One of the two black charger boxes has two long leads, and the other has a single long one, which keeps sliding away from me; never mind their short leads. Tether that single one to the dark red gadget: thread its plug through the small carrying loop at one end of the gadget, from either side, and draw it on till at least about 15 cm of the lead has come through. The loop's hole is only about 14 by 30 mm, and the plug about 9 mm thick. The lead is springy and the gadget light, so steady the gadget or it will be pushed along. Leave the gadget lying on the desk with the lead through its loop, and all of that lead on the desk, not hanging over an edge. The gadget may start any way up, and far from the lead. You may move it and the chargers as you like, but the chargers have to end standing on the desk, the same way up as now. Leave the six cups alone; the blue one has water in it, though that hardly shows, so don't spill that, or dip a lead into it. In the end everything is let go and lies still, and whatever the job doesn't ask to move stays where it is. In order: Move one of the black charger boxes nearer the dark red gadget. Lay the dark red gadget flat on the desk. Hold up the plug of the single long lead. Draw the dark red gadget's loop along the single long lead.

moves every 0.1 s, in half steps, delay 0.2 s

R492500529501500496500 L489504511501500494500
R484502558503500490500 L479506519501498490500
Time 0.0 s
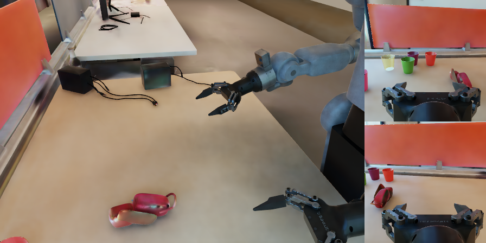C534 R514601417410530470469501595102e667572468 L530599310404528498497497600102e693570308

R478498576507500491500 L472500527501498490500
R476494574505500493500 L472502529504500488500e457528474
R476496575505500491500 L472500529504500488500e452526465
R478500576505500491500 L472500529501500490500
R478498576505500491500 L472502531502500488500
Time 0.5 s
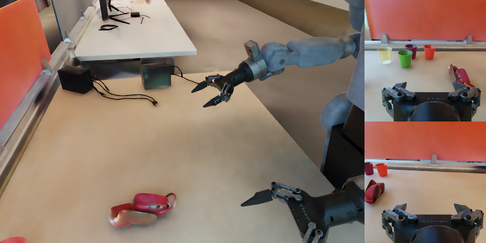C534 R510602430413538470469502595102e663570475 L525601314407538497495496600102e686576307

R478500578506502489500e468478558 L472504529502498488500e443530486
R476498577507502491500e465472564 L472502527501498490500e441526476
R478500576507500491500 L474506529502500488495
R480502576506500489500 L472506527502500486495
R478500576505500491500 L472504527504500488500e409498397
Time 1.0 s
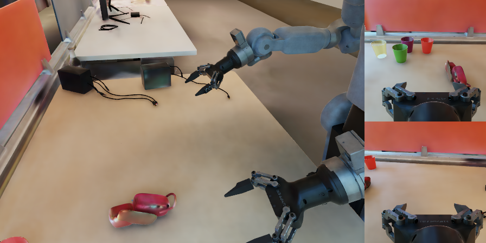C534 R505602448417547472469501595102e656566487 L518603320412548496493495600102e672583302

R476498575505500491500e465452566 L473506523498500488500
R478500578506500489500e462440572 L472508529500500488500
R479502580508500489500 L472504527499500490500
R482506578506500489500 L473506523500500488500e411490456
R480504578506500489500e463438554 L474508527502500488500e410488464
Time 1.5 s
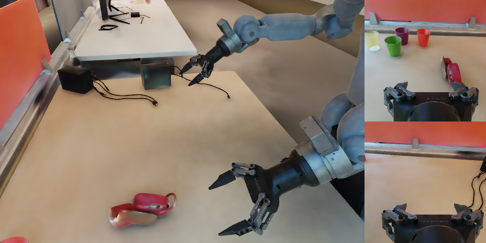C534 R500601466422556473468501595102e648557500 L512605327418558496491493599098e650584287

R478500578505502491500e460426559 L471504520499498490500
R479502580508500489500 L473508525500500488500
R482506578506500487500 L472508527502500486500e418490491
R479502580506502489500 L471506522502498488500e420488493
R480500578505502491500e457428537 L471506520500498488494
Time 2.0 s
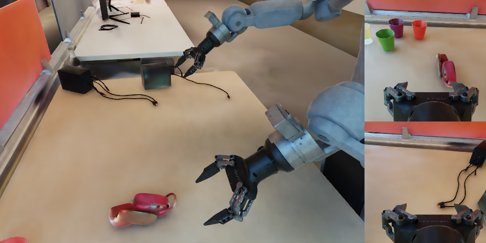C534 R496602483428564475468501595102e639544511 L506607333426567497489493599098e631583282

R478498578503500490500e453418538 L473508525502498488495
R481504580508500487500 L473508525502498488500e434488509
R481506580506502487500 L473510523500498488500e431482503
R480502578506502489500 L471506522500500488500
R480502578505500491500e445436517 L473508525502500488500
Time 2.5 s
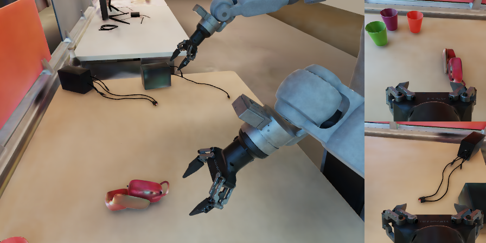C534 R491602501434572477468501595102e628530518 L500609339434575496486493599093e613581284

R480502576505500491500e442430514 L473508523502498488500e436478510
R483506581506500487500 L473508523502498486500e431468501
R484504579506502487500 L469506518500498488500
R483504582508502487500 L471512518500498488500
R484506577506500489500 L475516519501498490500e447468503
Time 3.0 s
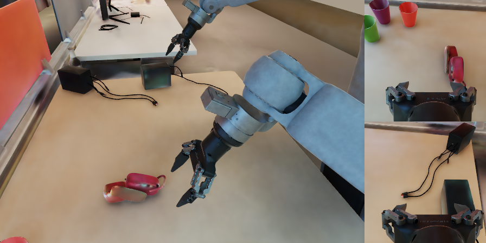C534 R485602518441578479468501595102e614515521 L493610345443582497485493599093e598576287

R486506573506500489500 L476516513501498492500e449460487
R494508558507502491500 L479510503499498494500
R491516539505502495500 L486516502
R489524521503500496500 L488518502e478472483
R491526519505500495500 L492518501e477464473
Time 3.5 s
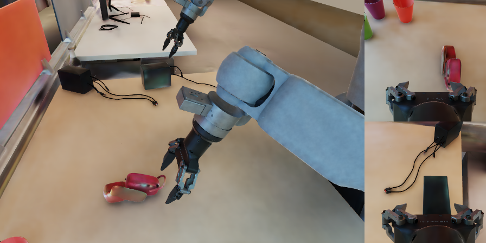C534 R481602533446582481468501595102e597502519 L488613349449586497483493598093e588570288

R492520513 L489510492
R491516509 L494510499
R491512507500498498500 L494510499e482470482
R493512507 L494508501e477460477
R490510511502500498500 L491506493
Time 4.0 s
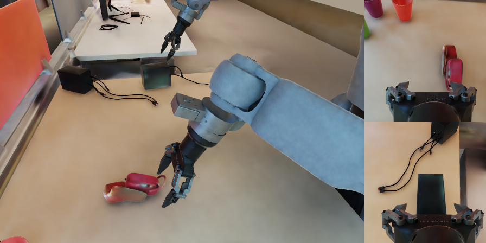C534 R479607536448584482468500595102e588499516 L486617350450586497483493598093e584565285

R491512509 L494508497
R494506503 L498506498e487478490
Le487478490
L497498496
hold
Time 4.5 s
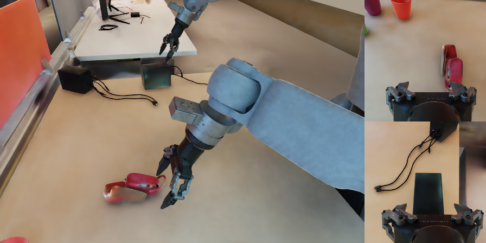C534 R477609537449584483468500595102e583500514 L485618349450586497482493598093e581560282

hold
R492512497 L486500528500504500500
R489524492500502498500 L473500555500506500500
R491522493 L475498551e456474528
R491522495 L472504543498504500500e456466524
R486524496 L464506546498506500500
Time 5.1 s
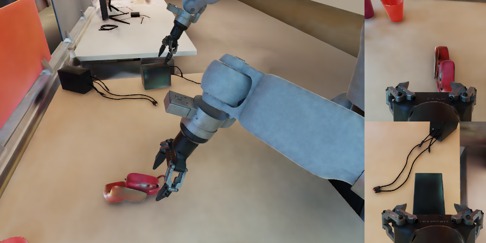C534 R476612536449585483469500595102e580501513 L482618356450586499485493599093e577558286

R490522497 L474508543
R488520496500502500500 L476520517498502500493
R486524496 L475530507498500500493e478476513
R490518497 L485524504498500500495e479472503
R492516499 L484518496
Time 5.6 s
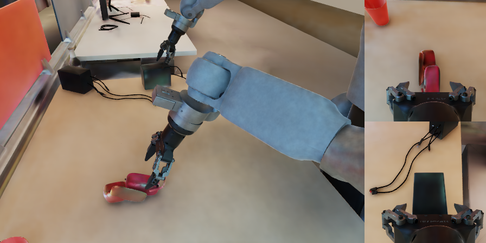C534 R473617535449584483470501595102e576503511 L475621365450586500488493599089e569554293

R490514499 L486522498
R491516495 L486526498
R492510497 L492520497
R494510497 L496518499e490486501
R492510497 L494516499e488482500
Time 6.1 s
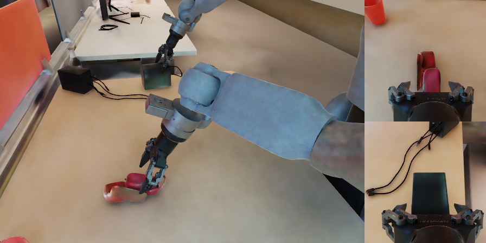C534 R471621535449585484470500595102e572506508 L471626365449586500488494599086e567551295

R492512497 L490512497
R492510497 L490512499
R494510497 L492512501
R496506497 L496510499
R496504497500500500460e489496492 L498506498500500500460
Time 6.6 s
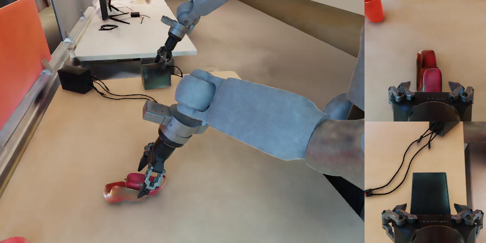C534 R469623534449585484470500595102e569508507 L470629365449586500488494599086e565550295

R498500500500500500460e489494492 L500502500500500500460e494490497
R500500500502498500460 L502502500500500500460e494490497
R500498502502500500460 L498500498500500500460
R500498502500500500460 L498498498500500500460
R500500502500500500460 L498500498500500500460
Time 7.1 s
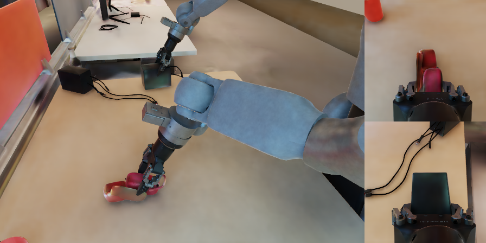C534 R469624534449585484470500595078e567508506 L470630366450586500489494599057e564549296

R498500502
hold
hold
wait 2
R499478492 L503486496504498501490
R500456484 L507474493508498501490
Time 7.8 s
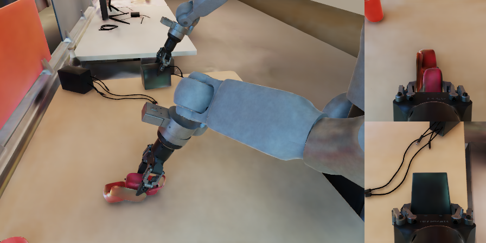C534 R469624534449585484470500595078e568508506 L469630365450586500489494599057e565549295

R495446459 L512470485514496504490
R492452440497504504490 L516476486519494507490
R493472418496504501490 L522490487520494505490
R494486410496504501490 L523494491518496502490
R497496417 L517490494516496502490
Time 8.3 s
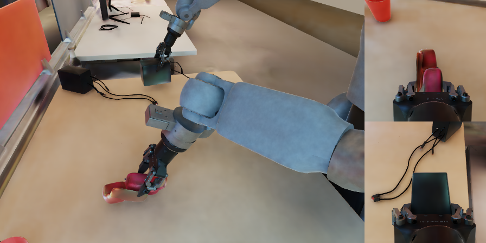C534 R469616528449585487472498596078e573500509 L472626361447585506485484597057e569549286

R497496417496502501490 L513490490516494504490
R495496419496504501490 L515492490518496504490
R493492416496504501490 L517494490516496504490
R491490416496504501490 L516494488516494504490
R491492414 L517494492516496504490
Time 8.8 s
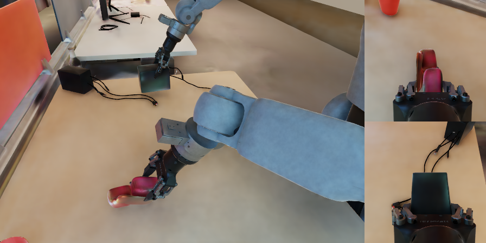C534 R469616510449585488476499597078e576496510 L475625357444582515481470593057e577550277

R491492416498502502490 L518496488516496502490
R491490414497502504490 L515496490516496502490
R491490412497502504490 L515496490516494504490
R491490414498502502490 L516498488516494504490
R489492414498502502490 L517498490516496504490
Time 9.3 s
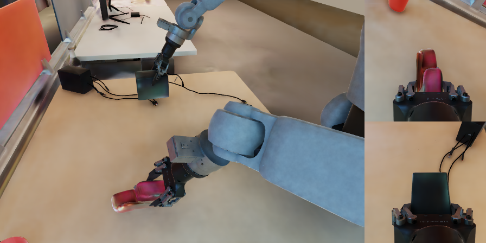C534 R468617493448585491481499598078e575495509 L479624353441578523478457588057e586552269

R491494414498502502490 L516496488516496504490
R495494417498502502490 L516496488516496502490
R495494417498502502490 L516498488516494502490e541512483
R493494414498502502490 L514496488516494504490e543512483
R493494416498502502490 L515498490514496504490
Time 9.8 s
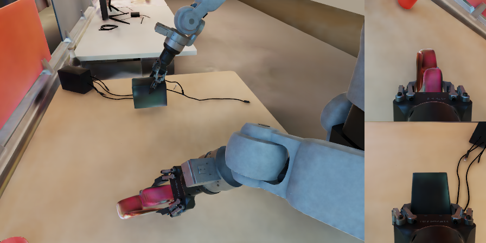C534 R467616475448585493485499599078e570494506 L483624349438572530476445580057e595552263

R493492416 L514496486516496504490
R493494414498502502490 L514496486518494504490
R493494416498504502490 L516500484514494504490
R493494416 L515502490514496504490
R495494417498502502490 L513500490516496504490
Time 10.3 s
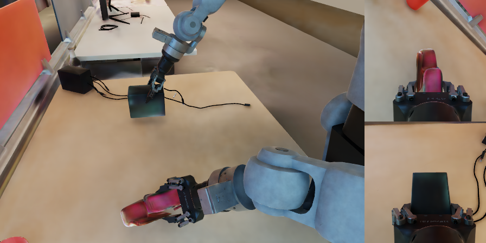C534 R466616457447585495490499599078e562493500 L486624345434566536474435571057e604553258

R495494419 L514502486516494502490
R495494417498502502490 L514502484516494502490
R493494416500504502490e466514465 L514502484516494504490
R495494417498502502490e468514466 L514504484514494504490
R495494415496502501490 L514506484514494504490
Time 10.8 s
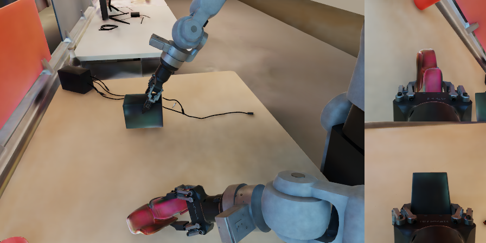C534 R466616440447585498494499600078e554494492 L490624341431559542474425561057e611553255

R493494418498504502490 L512502483516494504490
R492494420 L513504481514494502490
R491500428500502502490 L513506481514494502490
R492508440 L512506485516494504490
R493510445 L512508485512496504490e526510501
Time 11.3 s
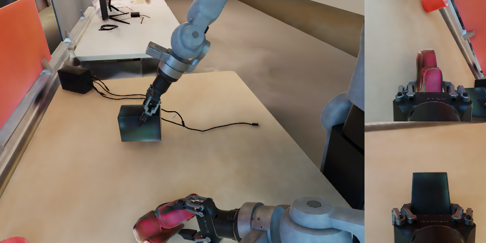C534 R465617422447585499497499600078e545496482 L493625338427551546473417549057e618553253

R493510459 L508508489506498501490
R492510471 L503504494504498501490
R493510477 L500502500
R493506479 L502504500
R494504481 L500502502504500503490
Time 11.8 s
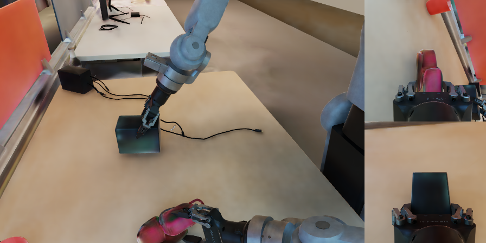C534 R465621413447585500498499600078e540499474 L495627335425547547473414543057e622554253

R494500485
R495504489 L502506502
R493506491 L504506503502500500490
R495508491 L504508503504498501490
R495502491 L503506504
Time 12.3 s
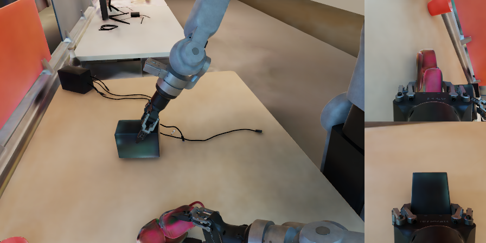C534 R465623410447585500498499600078e539501471 L495628334424545547474413542057e622554253

R499502494 L501500504
R501502494 L499498504
R501502494 L499498504
R501502494 L499498504
R501502494 L500498502
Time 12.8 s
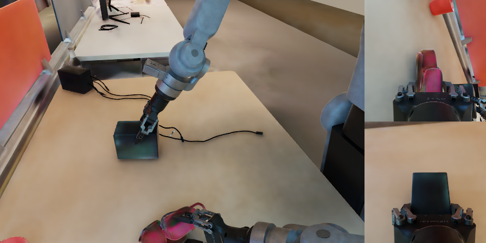C534 R464624410446584500498499600078e539502471 L496629334424545547473413541057e623555254

R503502494
R503502494
R503502496
R503502496
R503502496
R503502496
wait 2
R502494498498504500490 L500498500500500500516
R502488498498506500490 L500496500500500500516
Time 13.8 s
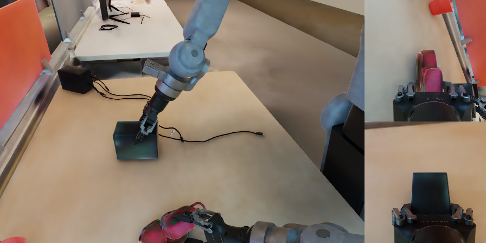C534 R464624410446584499498499600078e539502471 L496629334424544547474412540057e623555254

R502486498500510500490 L500498500500500500515
R496482499500514500490 L500502498498500498505
R492484497500516502490 L511504489
R490488497500516502490 L522502483
R492492499500516502490 L531504480
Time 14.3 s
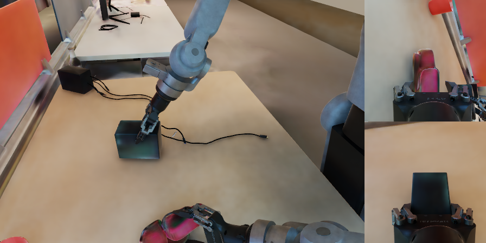C534 R465623410448585504506500600078e538502470 L496628335424544547474412540072e623555253

R492490499500518502490 L533506482
R492490499500518502490 L535490480496506499500
R490490499499518504490 L537478477492510501500
R490492501499518504490 L533464480483520504508
R492492499500518502490e499522496 L530458488477526503508
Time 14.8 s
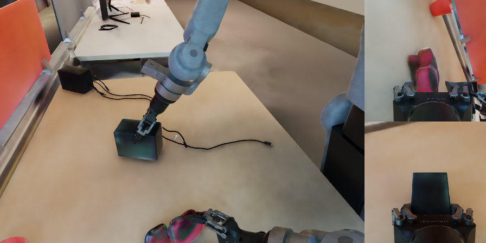C534 R465623410449585512521499598078e537504466 L503627330425545548475413542072e627549250

R492492499500516502490e498524498 L513466492475528505507
R492492499498518502490 L504478501475528505500
R492492503498518502490 L500488502473528503500
R492490499500518502490 L498488498473528505500
R492490501500518502490 L498488498473528505500
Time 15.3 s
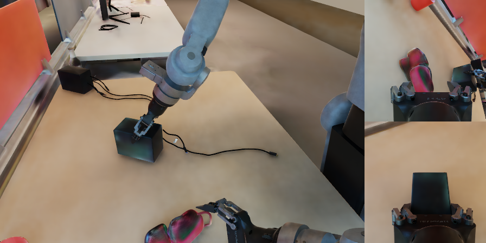C534 R465623410451585519536500593078e536509464 L507618328435552555491423563081e628540245

R492492499500518502490e497522492 L499492496473526505500
R492492501500518502490e499526494 L497488496473526505500e482496502
R494494499498518502490 L498490500475528503500
R492492499500518502490 L494486499475528505500
R492492501500518502490 L492484497475526507500
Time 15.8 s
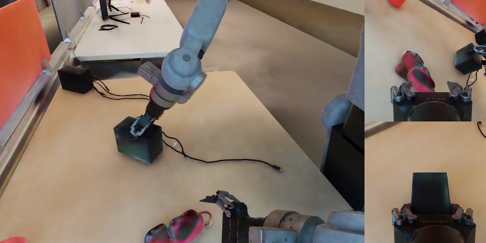C534 R465623410454585527549500587078e535513460 L507615329447563557512439578081e623537245

R492494499500516502490 L496488499475528505505
R494496501500516502490 L498488500473528503505e458472500
R494498501500510502490 L494488497475526505505e456464498
R494500501 L497490496475526505500
R494498501 L500498498484516502500
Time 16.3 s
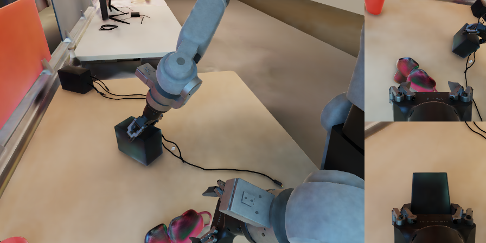C534 R465623410458585533561500579078e534516456 L506611329457573554536459584085e615534245

R494498501500504500490 L498494498484516502500
R496502501e502514500 L503498496478522501500e451430502
R496502501e502512502 L497492496481518504500
L497498492492506501500
R499500506 L503508492
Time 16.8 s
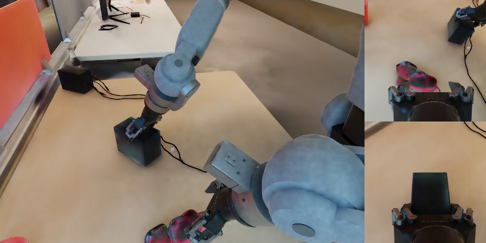C534 R464624409458584533562500578078e534517455 L505608330465580549552474581086e605522245

R499500506 L501506494
R499500504 L501504494
R499500504 L501504496
R501500504 L501504496
R501500504
R499500504
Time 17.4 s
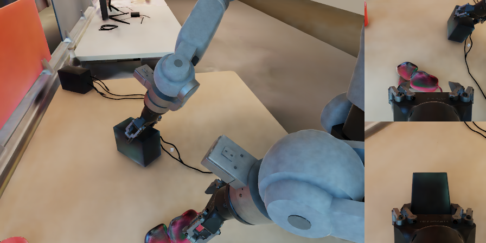C534 R464624409458585533563500578078e534518455 L505608330465581548553475581086e604520245

hold
hold
R499500504500500500525 L498500500498508502500
R499500504500500500525 L496500499497514504500
R513474492500498500522 L494500499497516504500
R525450477500496500508 L494502499498516502500e475470507
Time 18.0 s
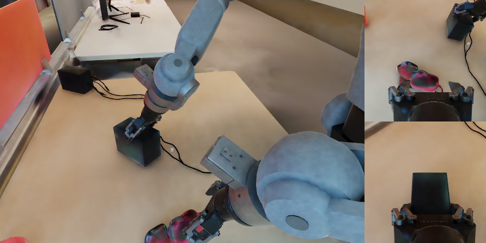C534 R464624410458585533563500578086e534517456 L506608329467581548557476579086e603519246

R519456478 L496500501498510502500e477464505
R519454476500494500500 L494500497498510502500
R527446475500494500500 L498504500498514502500
R517456476498494500500 L494502499498510502500
R517472482498482498500 L494500499498510502500e479470507
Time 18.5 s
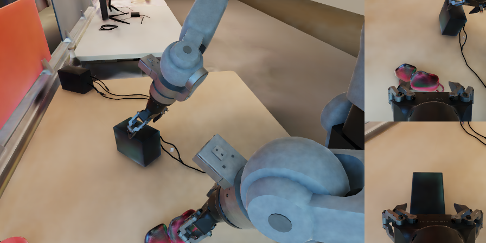C534 R469615407458585533561499579101e534512458 L505609329472582550566479572086e598514247

R520476487499468496500 L496500501498516502500e474464511
R520478487499460496496 L494500497497518504500
R519486490499460496500 L495502495497516504500
R519492492499462496494 L496504497498516502500
R519490492499462496500 L494500501497518504500e472474516
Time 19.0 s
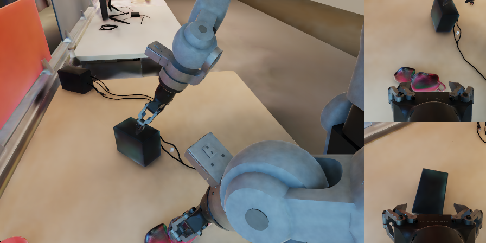C534 R474608403455586522541499591100e536506465 L504609329477582552575482563086e593510249

R517488492499460496495 L492502499497518504500e472472516
R519490492499460496500 L494502497496518501500
R519490494499462496495 L494502497496518501500
R519492492501462496500 L494500499497518504500
R517492492501462496495 L492502499497516504500
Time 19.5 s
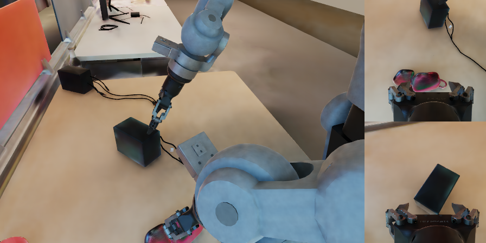C534 R478607401454589504507499600093e541502475 L504610330484583553585484550086e587506253

R519494492499460496500 L494502497497516504500
R517494494498462498495 L494500499497518504500
R519494496500462498500 L494502499498518502500
R519496492500462498494 L494502499498518502500
R517496494500462500500 L494502497497516504500
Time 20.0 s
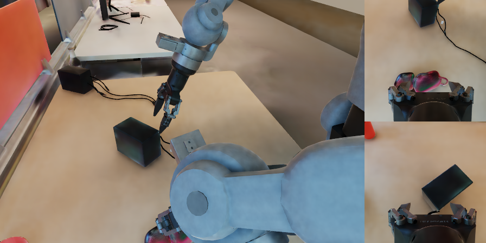C534 R482605399458590488472500596086e546498483 L503610330490584553592488536086e583504256

R519498494500462500494 L494502497497516504500
R521500495500462500500e508466503 L496502501498518502500
R519500492500462500493e505456495 L494500499496518503500
R517500494502460500495 L494500497496518503500
R517500496502462500493 L496500499498518502500
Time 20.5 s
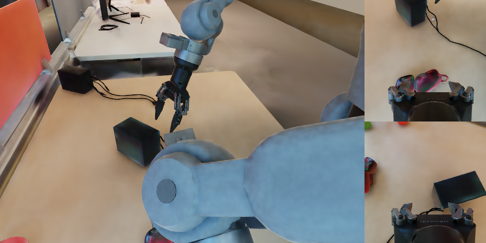C534 R487605396466590474441501580078e549494486 L502611330497585552597491522086e578504260

R517500496502462500500e498460484 L494502499498518502500
R517500496500462500494e495450473 L494504499497518504500
R513500496502462502500 L496504499497518504500
R512504498502462502494 L498504500498518502500
R515504494502462500495e490470468 L498504498498518502500
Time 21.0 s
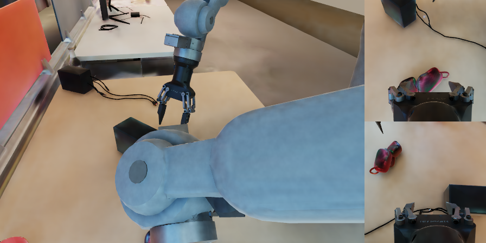C534 R492605394477590464416501555069e549485483 L500611330502587550600494506086e573503265

R515504494502462500493e487468464 L498506498496516501500
R515504496502460502495 L498506498496516501500
R517506496502460502494 L498504502498518502500
R517508494502462500500 L498506500498518502500
R515508492502462500494 L500508498498518502500
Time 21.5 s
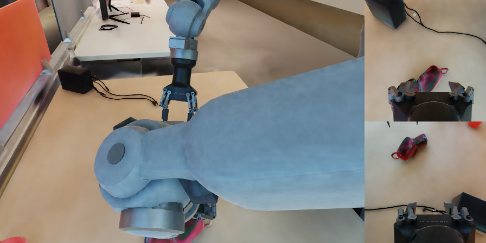C534 R497607393491590458403500522060e547481477 L500611330508588547599496490086e569503269

R515512492502460500500 L500506498498518502500
R519514492502460500493 L498506498496518501500
R519514494502462500495 L498506500496518501500
R519514494502462500494 L498506500498518502500
R519514492502460500500 L498506498498518502500
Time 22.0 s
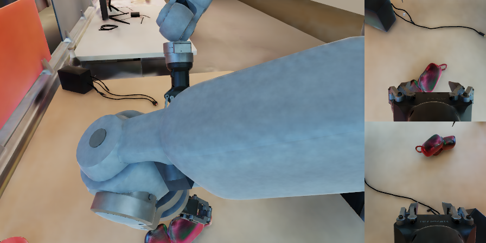C534 R502609391505591458401500487052e543480470 L499611329513590542597498474086e565503274

R519514492502460500494 L498506498498518502500
R519514492502462500495 L498504500498518502500
R519516492502462500493 L498506500496518501500
R519518492502460500495 L498506500496518501500
R519518492502460502494 L500506500498518502500
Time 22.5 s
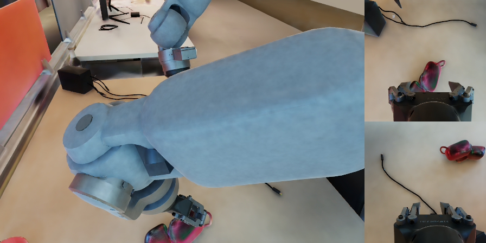C534 R507612389519591463411500454043e539482462 L498612329518591538591499459086e562504279

R519520490502460502500 L500506498498518502500
R521520491502460500494 L500506498498518502500
R521522491502460500500 L498506500498518502500
R519524490500460500495e488528472 L498506498496518501500e487492524
R520526488500460500500e487532476 L500506498496518501500e487490524
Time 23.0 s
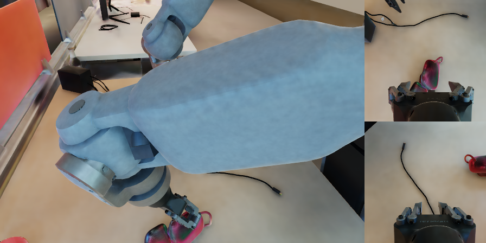C534 R512616388529592473433500426035e536485453 L497612329522592532584500445086e559504283

R520528487500462500495 L496502497496518503500
R522526485500460502500 L494502497497518504500
R522528489500460502495 L498510502498518502500
R522526489500464500500e492540487 L502516502498516502500
R513518490500476500500e495542505 L506516503498510500500
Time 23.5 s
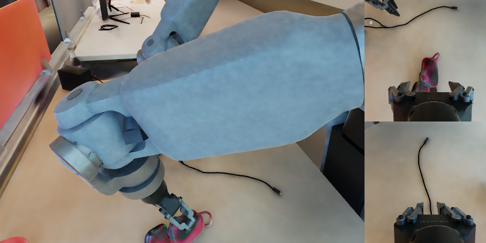C534 R516623387536592486463500407028e533492446 L496613329524594526574500432086e556503288

R512510487498486500500 L508518503
R507508493500488500500 L507520505
R509508495500486500500 L510522503
R509508493500486500500e499528508 L508518503
R507508493500488500500e498532514 L508518503
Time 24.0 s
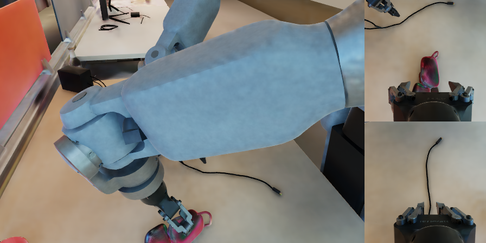C534 R519627386537593493480500402026e532498445 L496617330525594523570499428086e555505291

R507508491498490500500 L509518505
R507506495498490500500 L509516505
R505504495 L508512503
R503502494 L506508501
R501500494 L504504501
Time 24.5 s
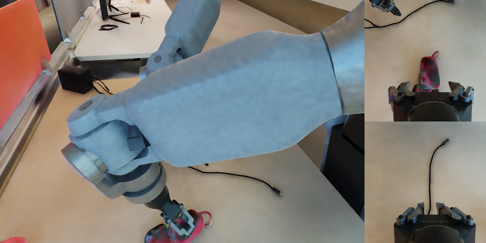C534 R520629386538593496489500401026e531502445 L497620331525594523570500428086e555506291

R501498496 L504504501
R503500496 L504504501
R503500496 L504502501
R503500496 L502502500
hold
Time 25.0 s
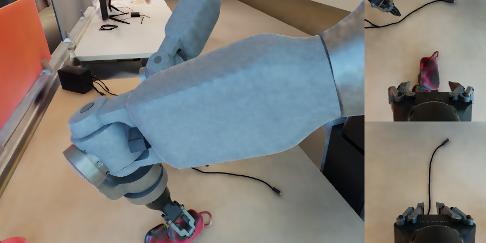C534 R520629385538593496489500401026e531502445 L498620331525594523570499428086e555507291

hold
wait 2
R504504499 L502504502500500500495
R508506499 L505510505500500500495
R510508499 L507514505
R508510501 L509514505500498500500
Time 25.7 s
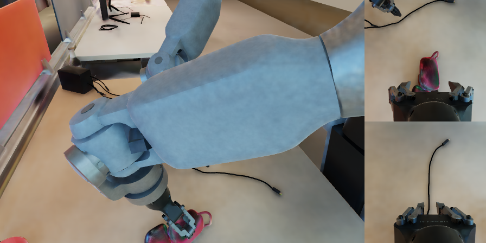C534 R521629385538593496490500401026e531503445 L498621331525594523570499428085e555507291

R506508503e500518512 L507510505
R506508503e500520514 L508510503
R508508501 L506512501
R508510501 L506516501
R508510501 L506516503e505514491
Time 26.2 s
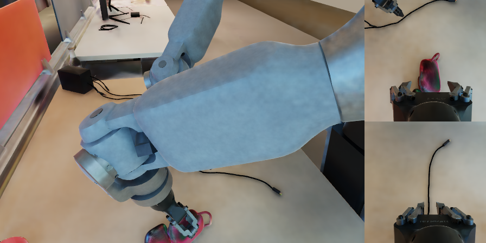C534 R523631385538593496490500400026e531505446 L499624332525594524570500428082e555508291

R506508503 L504512503e506514489
R506508503 L503510506
R505510505502500500500 L502510502
R505512505 L504512503
R508512503 L503514504
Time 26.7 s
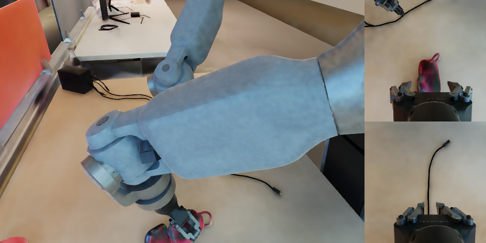C534 R524633384538593496490500400026e531506446 L501627333525594523570499428082e555511290

R506510503 L503512504
R506510503 L504512503
R503512504 L504512503
R503514504 L503514504
R503514504 L503516504e505516493
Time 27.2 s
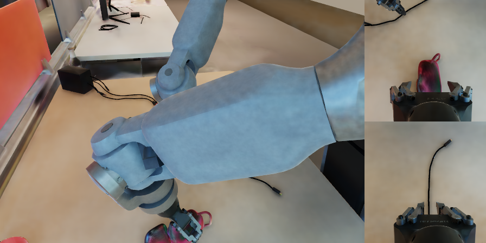C534 R526635384538593496490500400026e531508446 L501630334525594524570500429082e555512290

R502512502 L504512503e505516493
R499514504 L501504504
R497516504
R497512506
R496512503
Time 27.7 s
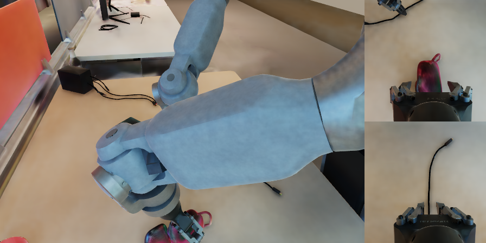C534 R527638384538592497491500400026e531509445 L502633334525594523570499428082e556515290

R496514503
R500500500 L500500500
R500500500500500500500
R500500500
hold
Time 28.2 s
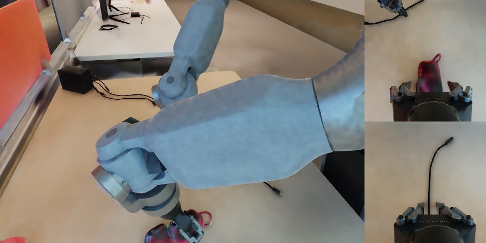C534 R527639384538592497491500400026e531510445 L502633334525594523570499429082e556515290

R498500502500500500474 L500500500500500500460
R498498502500500500474 L500500500500500500460
R498498502500500500484 L500500500500500500460
R498498502 L500500500500500500460
R498500502 L500500500500500500460
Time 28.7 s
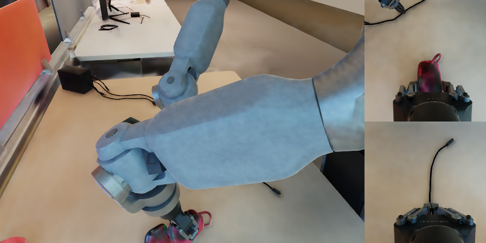C534 R527639384539592497492500400003e531510445 L502633334525594523570499429054e556515290

L500500500500500500460
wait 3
R500484502 L522480503
R500470502 L544458504500500502490
R498462500 L552446507
R498462498 L564466506501500504490
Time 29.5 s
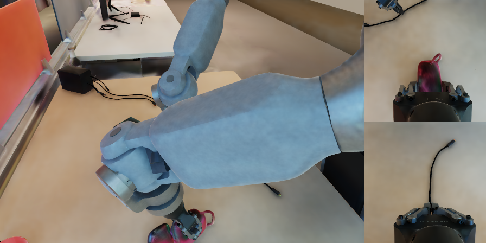C534 R527637384539592497492500400003e531509445 L505631334524594523571499430054e557513287

R500462498 L574488502501498506490
R500464498 L583498497501498506490
R500464498 L582498503501500506490e551490438
R500462498 L580500503501498508490e552496440
R500462500 L578502504503498508490
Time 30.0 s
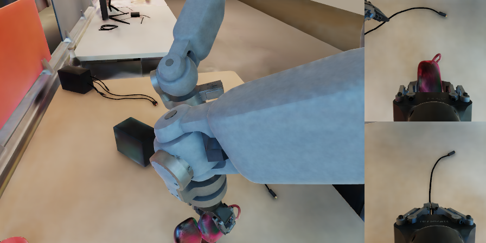C534 R527629384539592497492500400003e532503448 L520626333518595524573503432054e567503271

R498476500e504496517 L580502505501500506490
R500492498e502508514 L579502500501498506490
R503500496 L579502500501498506490
L581502499501496508490
L577502500501498508490e560512456
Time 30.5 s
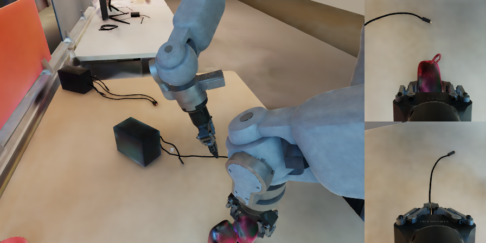C534 R527623384538592497492500400003e532501450 L538627332510596525575509435054e580503258

L570502501501498506490e555516463
L552500507
L527502522
L510506530502500502490
L504506531
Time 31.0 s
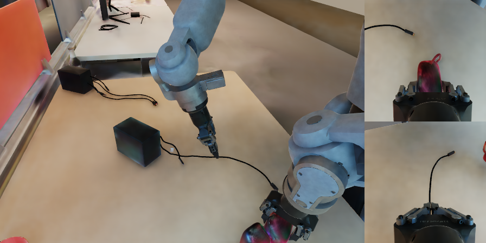C534 R527623384539592497492500400003e532501450 L552628331504597525576513437054e591504250

Re501510508 L503504525
Re501510508 L501504522
L502502518500500502490
L502502518
L502502518
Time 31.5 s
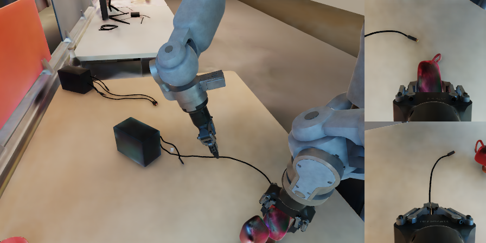C534 R527623384539592497492500400003e532502451 L553630337502597525577515437054e588506252

L502502518
L500500512
L501500508e502508498
L499500504e504506497
hold
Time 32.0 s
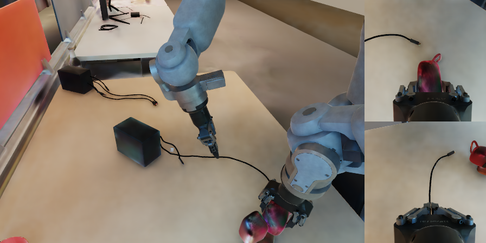C534 R527623384539592497492500400003e532502451 L554630340502597525576515437054e586507254

hold
hold
L500500514500490502490
R500498502 L503502525500484502490
L510502532502486500490
L508502519502494498490
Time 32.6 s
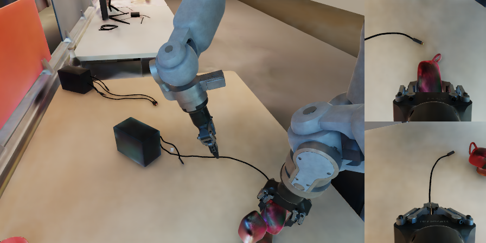C534 R527623384539592497492500400003e532502451 L553630341500597525579516441054e586508254

R500498500 L504500515500496498490
R500496500 L504500517500492500490
L504502519500492500490
L508502519502492500490
R500498498 L504502519502492500490
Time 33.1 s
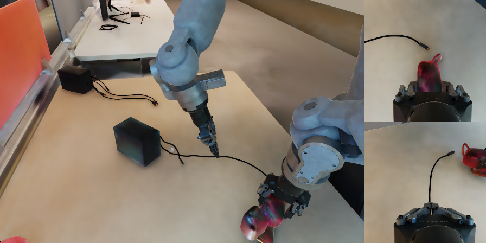C534 R527623384539592497492500400003e532502451 L554631346498597525584515448054e584510255

L506502515
L503500510
L501498506
L501500504
hold
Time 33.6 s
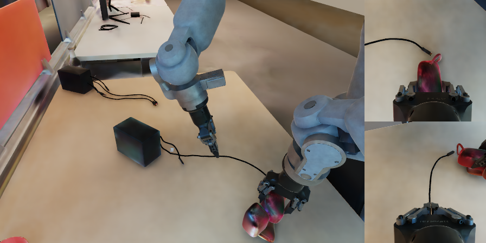C534 R527622384539592497492500400003e532502452 L555631348497597526586516452054e583512256

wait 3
L499502504
L499502508
L499502510
L495502507
L492500511
L488498515
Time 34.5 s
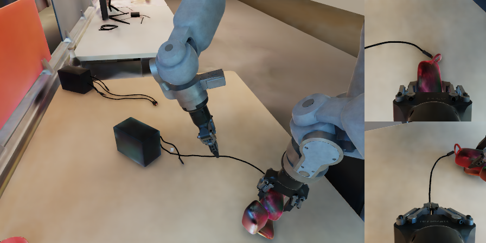C534 R527622384539592497492500400003e532502452 L555631350497597526586516452054e582513257

L490496517
L493498507
L495500505
L493500507
L492498511e482490516
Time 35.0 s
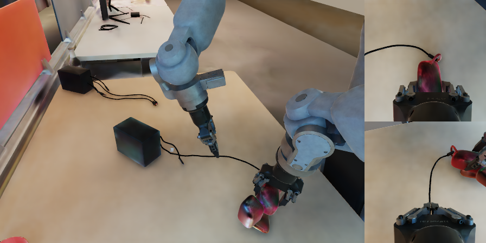C534 R527622384539592497492500400003e532502451 L553631354497596526586516452054e579513259

L490498511e482488516
L492498503
L494500497
L496500497
L498500498
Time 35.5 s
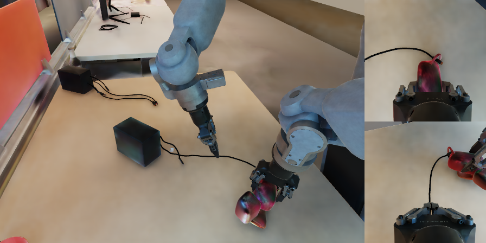C534 R527622384539592497492500400003e532502451 L552630356497596526586516452054e576512262

L499500496
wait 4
L492500515500496500490
R500502500 L484500530500494498490
R500506500 L485500540501482496490
R500510502 L490502533501466496490
R500510502 L497502524503462496490
R500510502 L502502518503462496490e463446537
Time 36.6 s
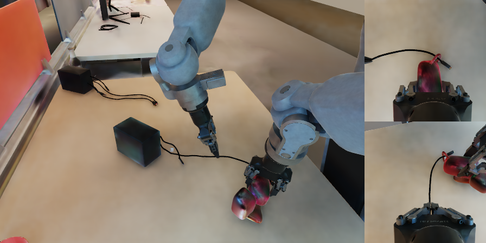C534 R527622384539592497492500400003e532502451 L549630361496597525591514461054e572513265

R498510502 L500500514503462496490e449414552
R500510502 L494500503498464500490
R500512502 L494502501498464498490
R499512504 L497502510503464496490e482480526
R499514504 L486500512503462496490
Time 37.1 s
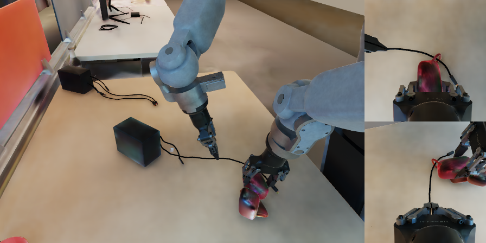C534 R527624383538592496492500400003e532503451 L548631365490596525599511497054e566506272

R499516504 L486502514505464495490
R499518504 L480502517507464495490
R499518504 L472502514509462495490e495506507
R499516504 L464502513509470495490e490490515
R499512504 L462502509506482497490
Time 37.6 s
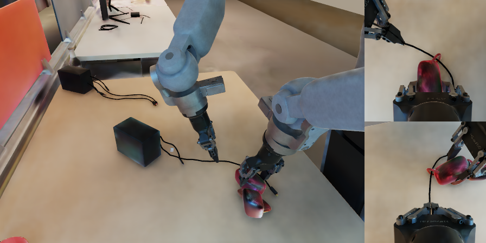C534 R527627383538592496492500400003e532505450 L545631368486596525595506531054e564507275

R499510504 L465502505506486497490
R499510504 L475500509506488497490e489476519
R501510504 L481500508506490497490e485466524
R499506504 L484500502
R499508504 L488506500502498498490
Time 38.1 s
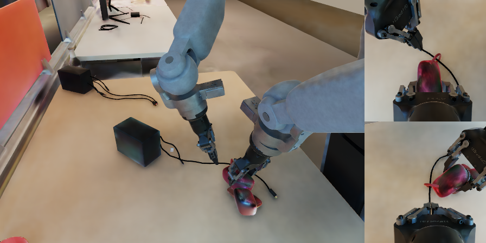C534 R527629383538592496492500400003e532506450 L538631370485595529589500546054e562504278

R499512504 L489508505502496498490e486476526
R501514504 L487510504e484472532
R499514504 L486508500502498500490
R499510504 L492506499
R499506504 L498504500e497494508
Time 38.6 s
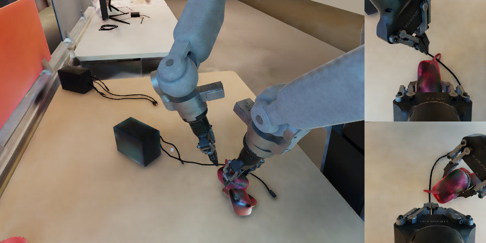C534 R527630383538592496492500400003e532507449 L534632371485594530587498549054e560499283

R499504504 L502502502e495492509
R499504504
R499504504
hold
hold
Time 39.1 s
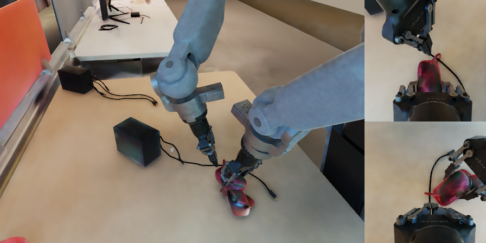C534 R527631384538592496492500400003e532508449 L533633371485594531587498549054e559498283

hold
hold
R500500500500500500514 L502502500500500500518
R500500500500500500508 L502502500500500500518
R500500500500500500506 L502502498500500500516
L502500500500500500506
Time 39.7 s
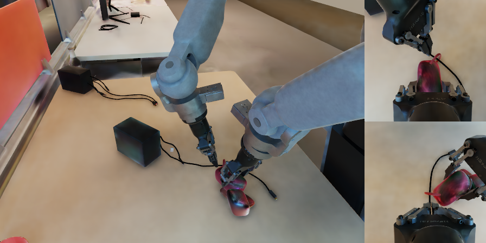C534 R527631384538592497492500400007e532508449 L533633371485594531587498549060e559498284

hold
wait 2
R492474503498500500500 L506468489
R481448506494500501500 L509438479504500501500
R479436521492502503500 L508422467508500503500
R490438533490502501500 L513428459510500501500e553434449
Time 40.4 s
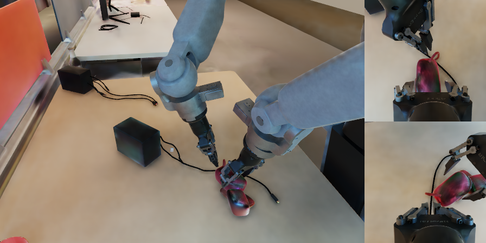C534 R526629385539592496492499400011e532506451 L535630369485594531587497549071e561495281

R500442544490500501500 L517438448510500501500e562438446
R500444544488500500500 L512440441512500504500
R501464526492500501500 L511466463508500501500
R499486508 L503488490
R503496496
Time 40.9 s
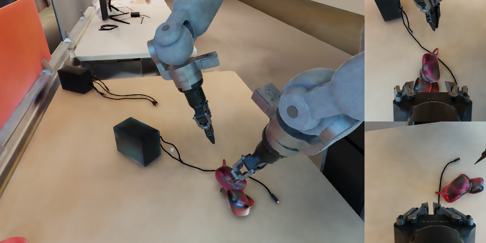C534 R524615394538592488491491401011e537498465 L537614358484591539587494549071e575483268

R501496496
R501496496
R498498498
hold
hold
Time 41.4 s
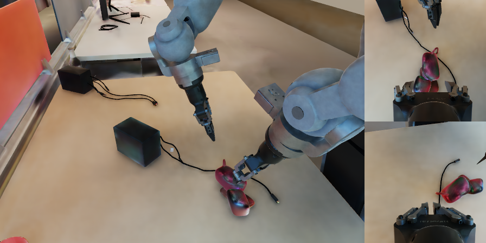C534 R525614394538592488491490401011e537497467 L538613357484590540587494549071e576482266

hold
hold
hold
hold
hold
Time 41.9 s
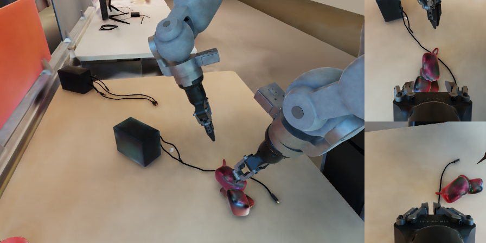C534 R524614394538592488491490401011e537497467 L538613358484590540587494549071e576482266

hold
hold
hold
hold
hold
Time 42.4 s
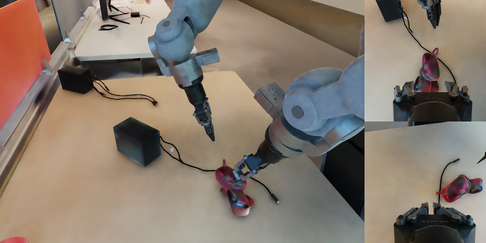C534 R524614394538592487491490401011e537497467 L538613358484590540587494549071e576482266

hold
hold
hold
hold
hold
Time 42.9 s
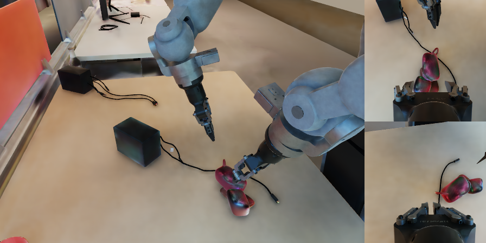C534 R524614394538592487491490401011e537497467 L538613358484590540587494549071e576482266

done
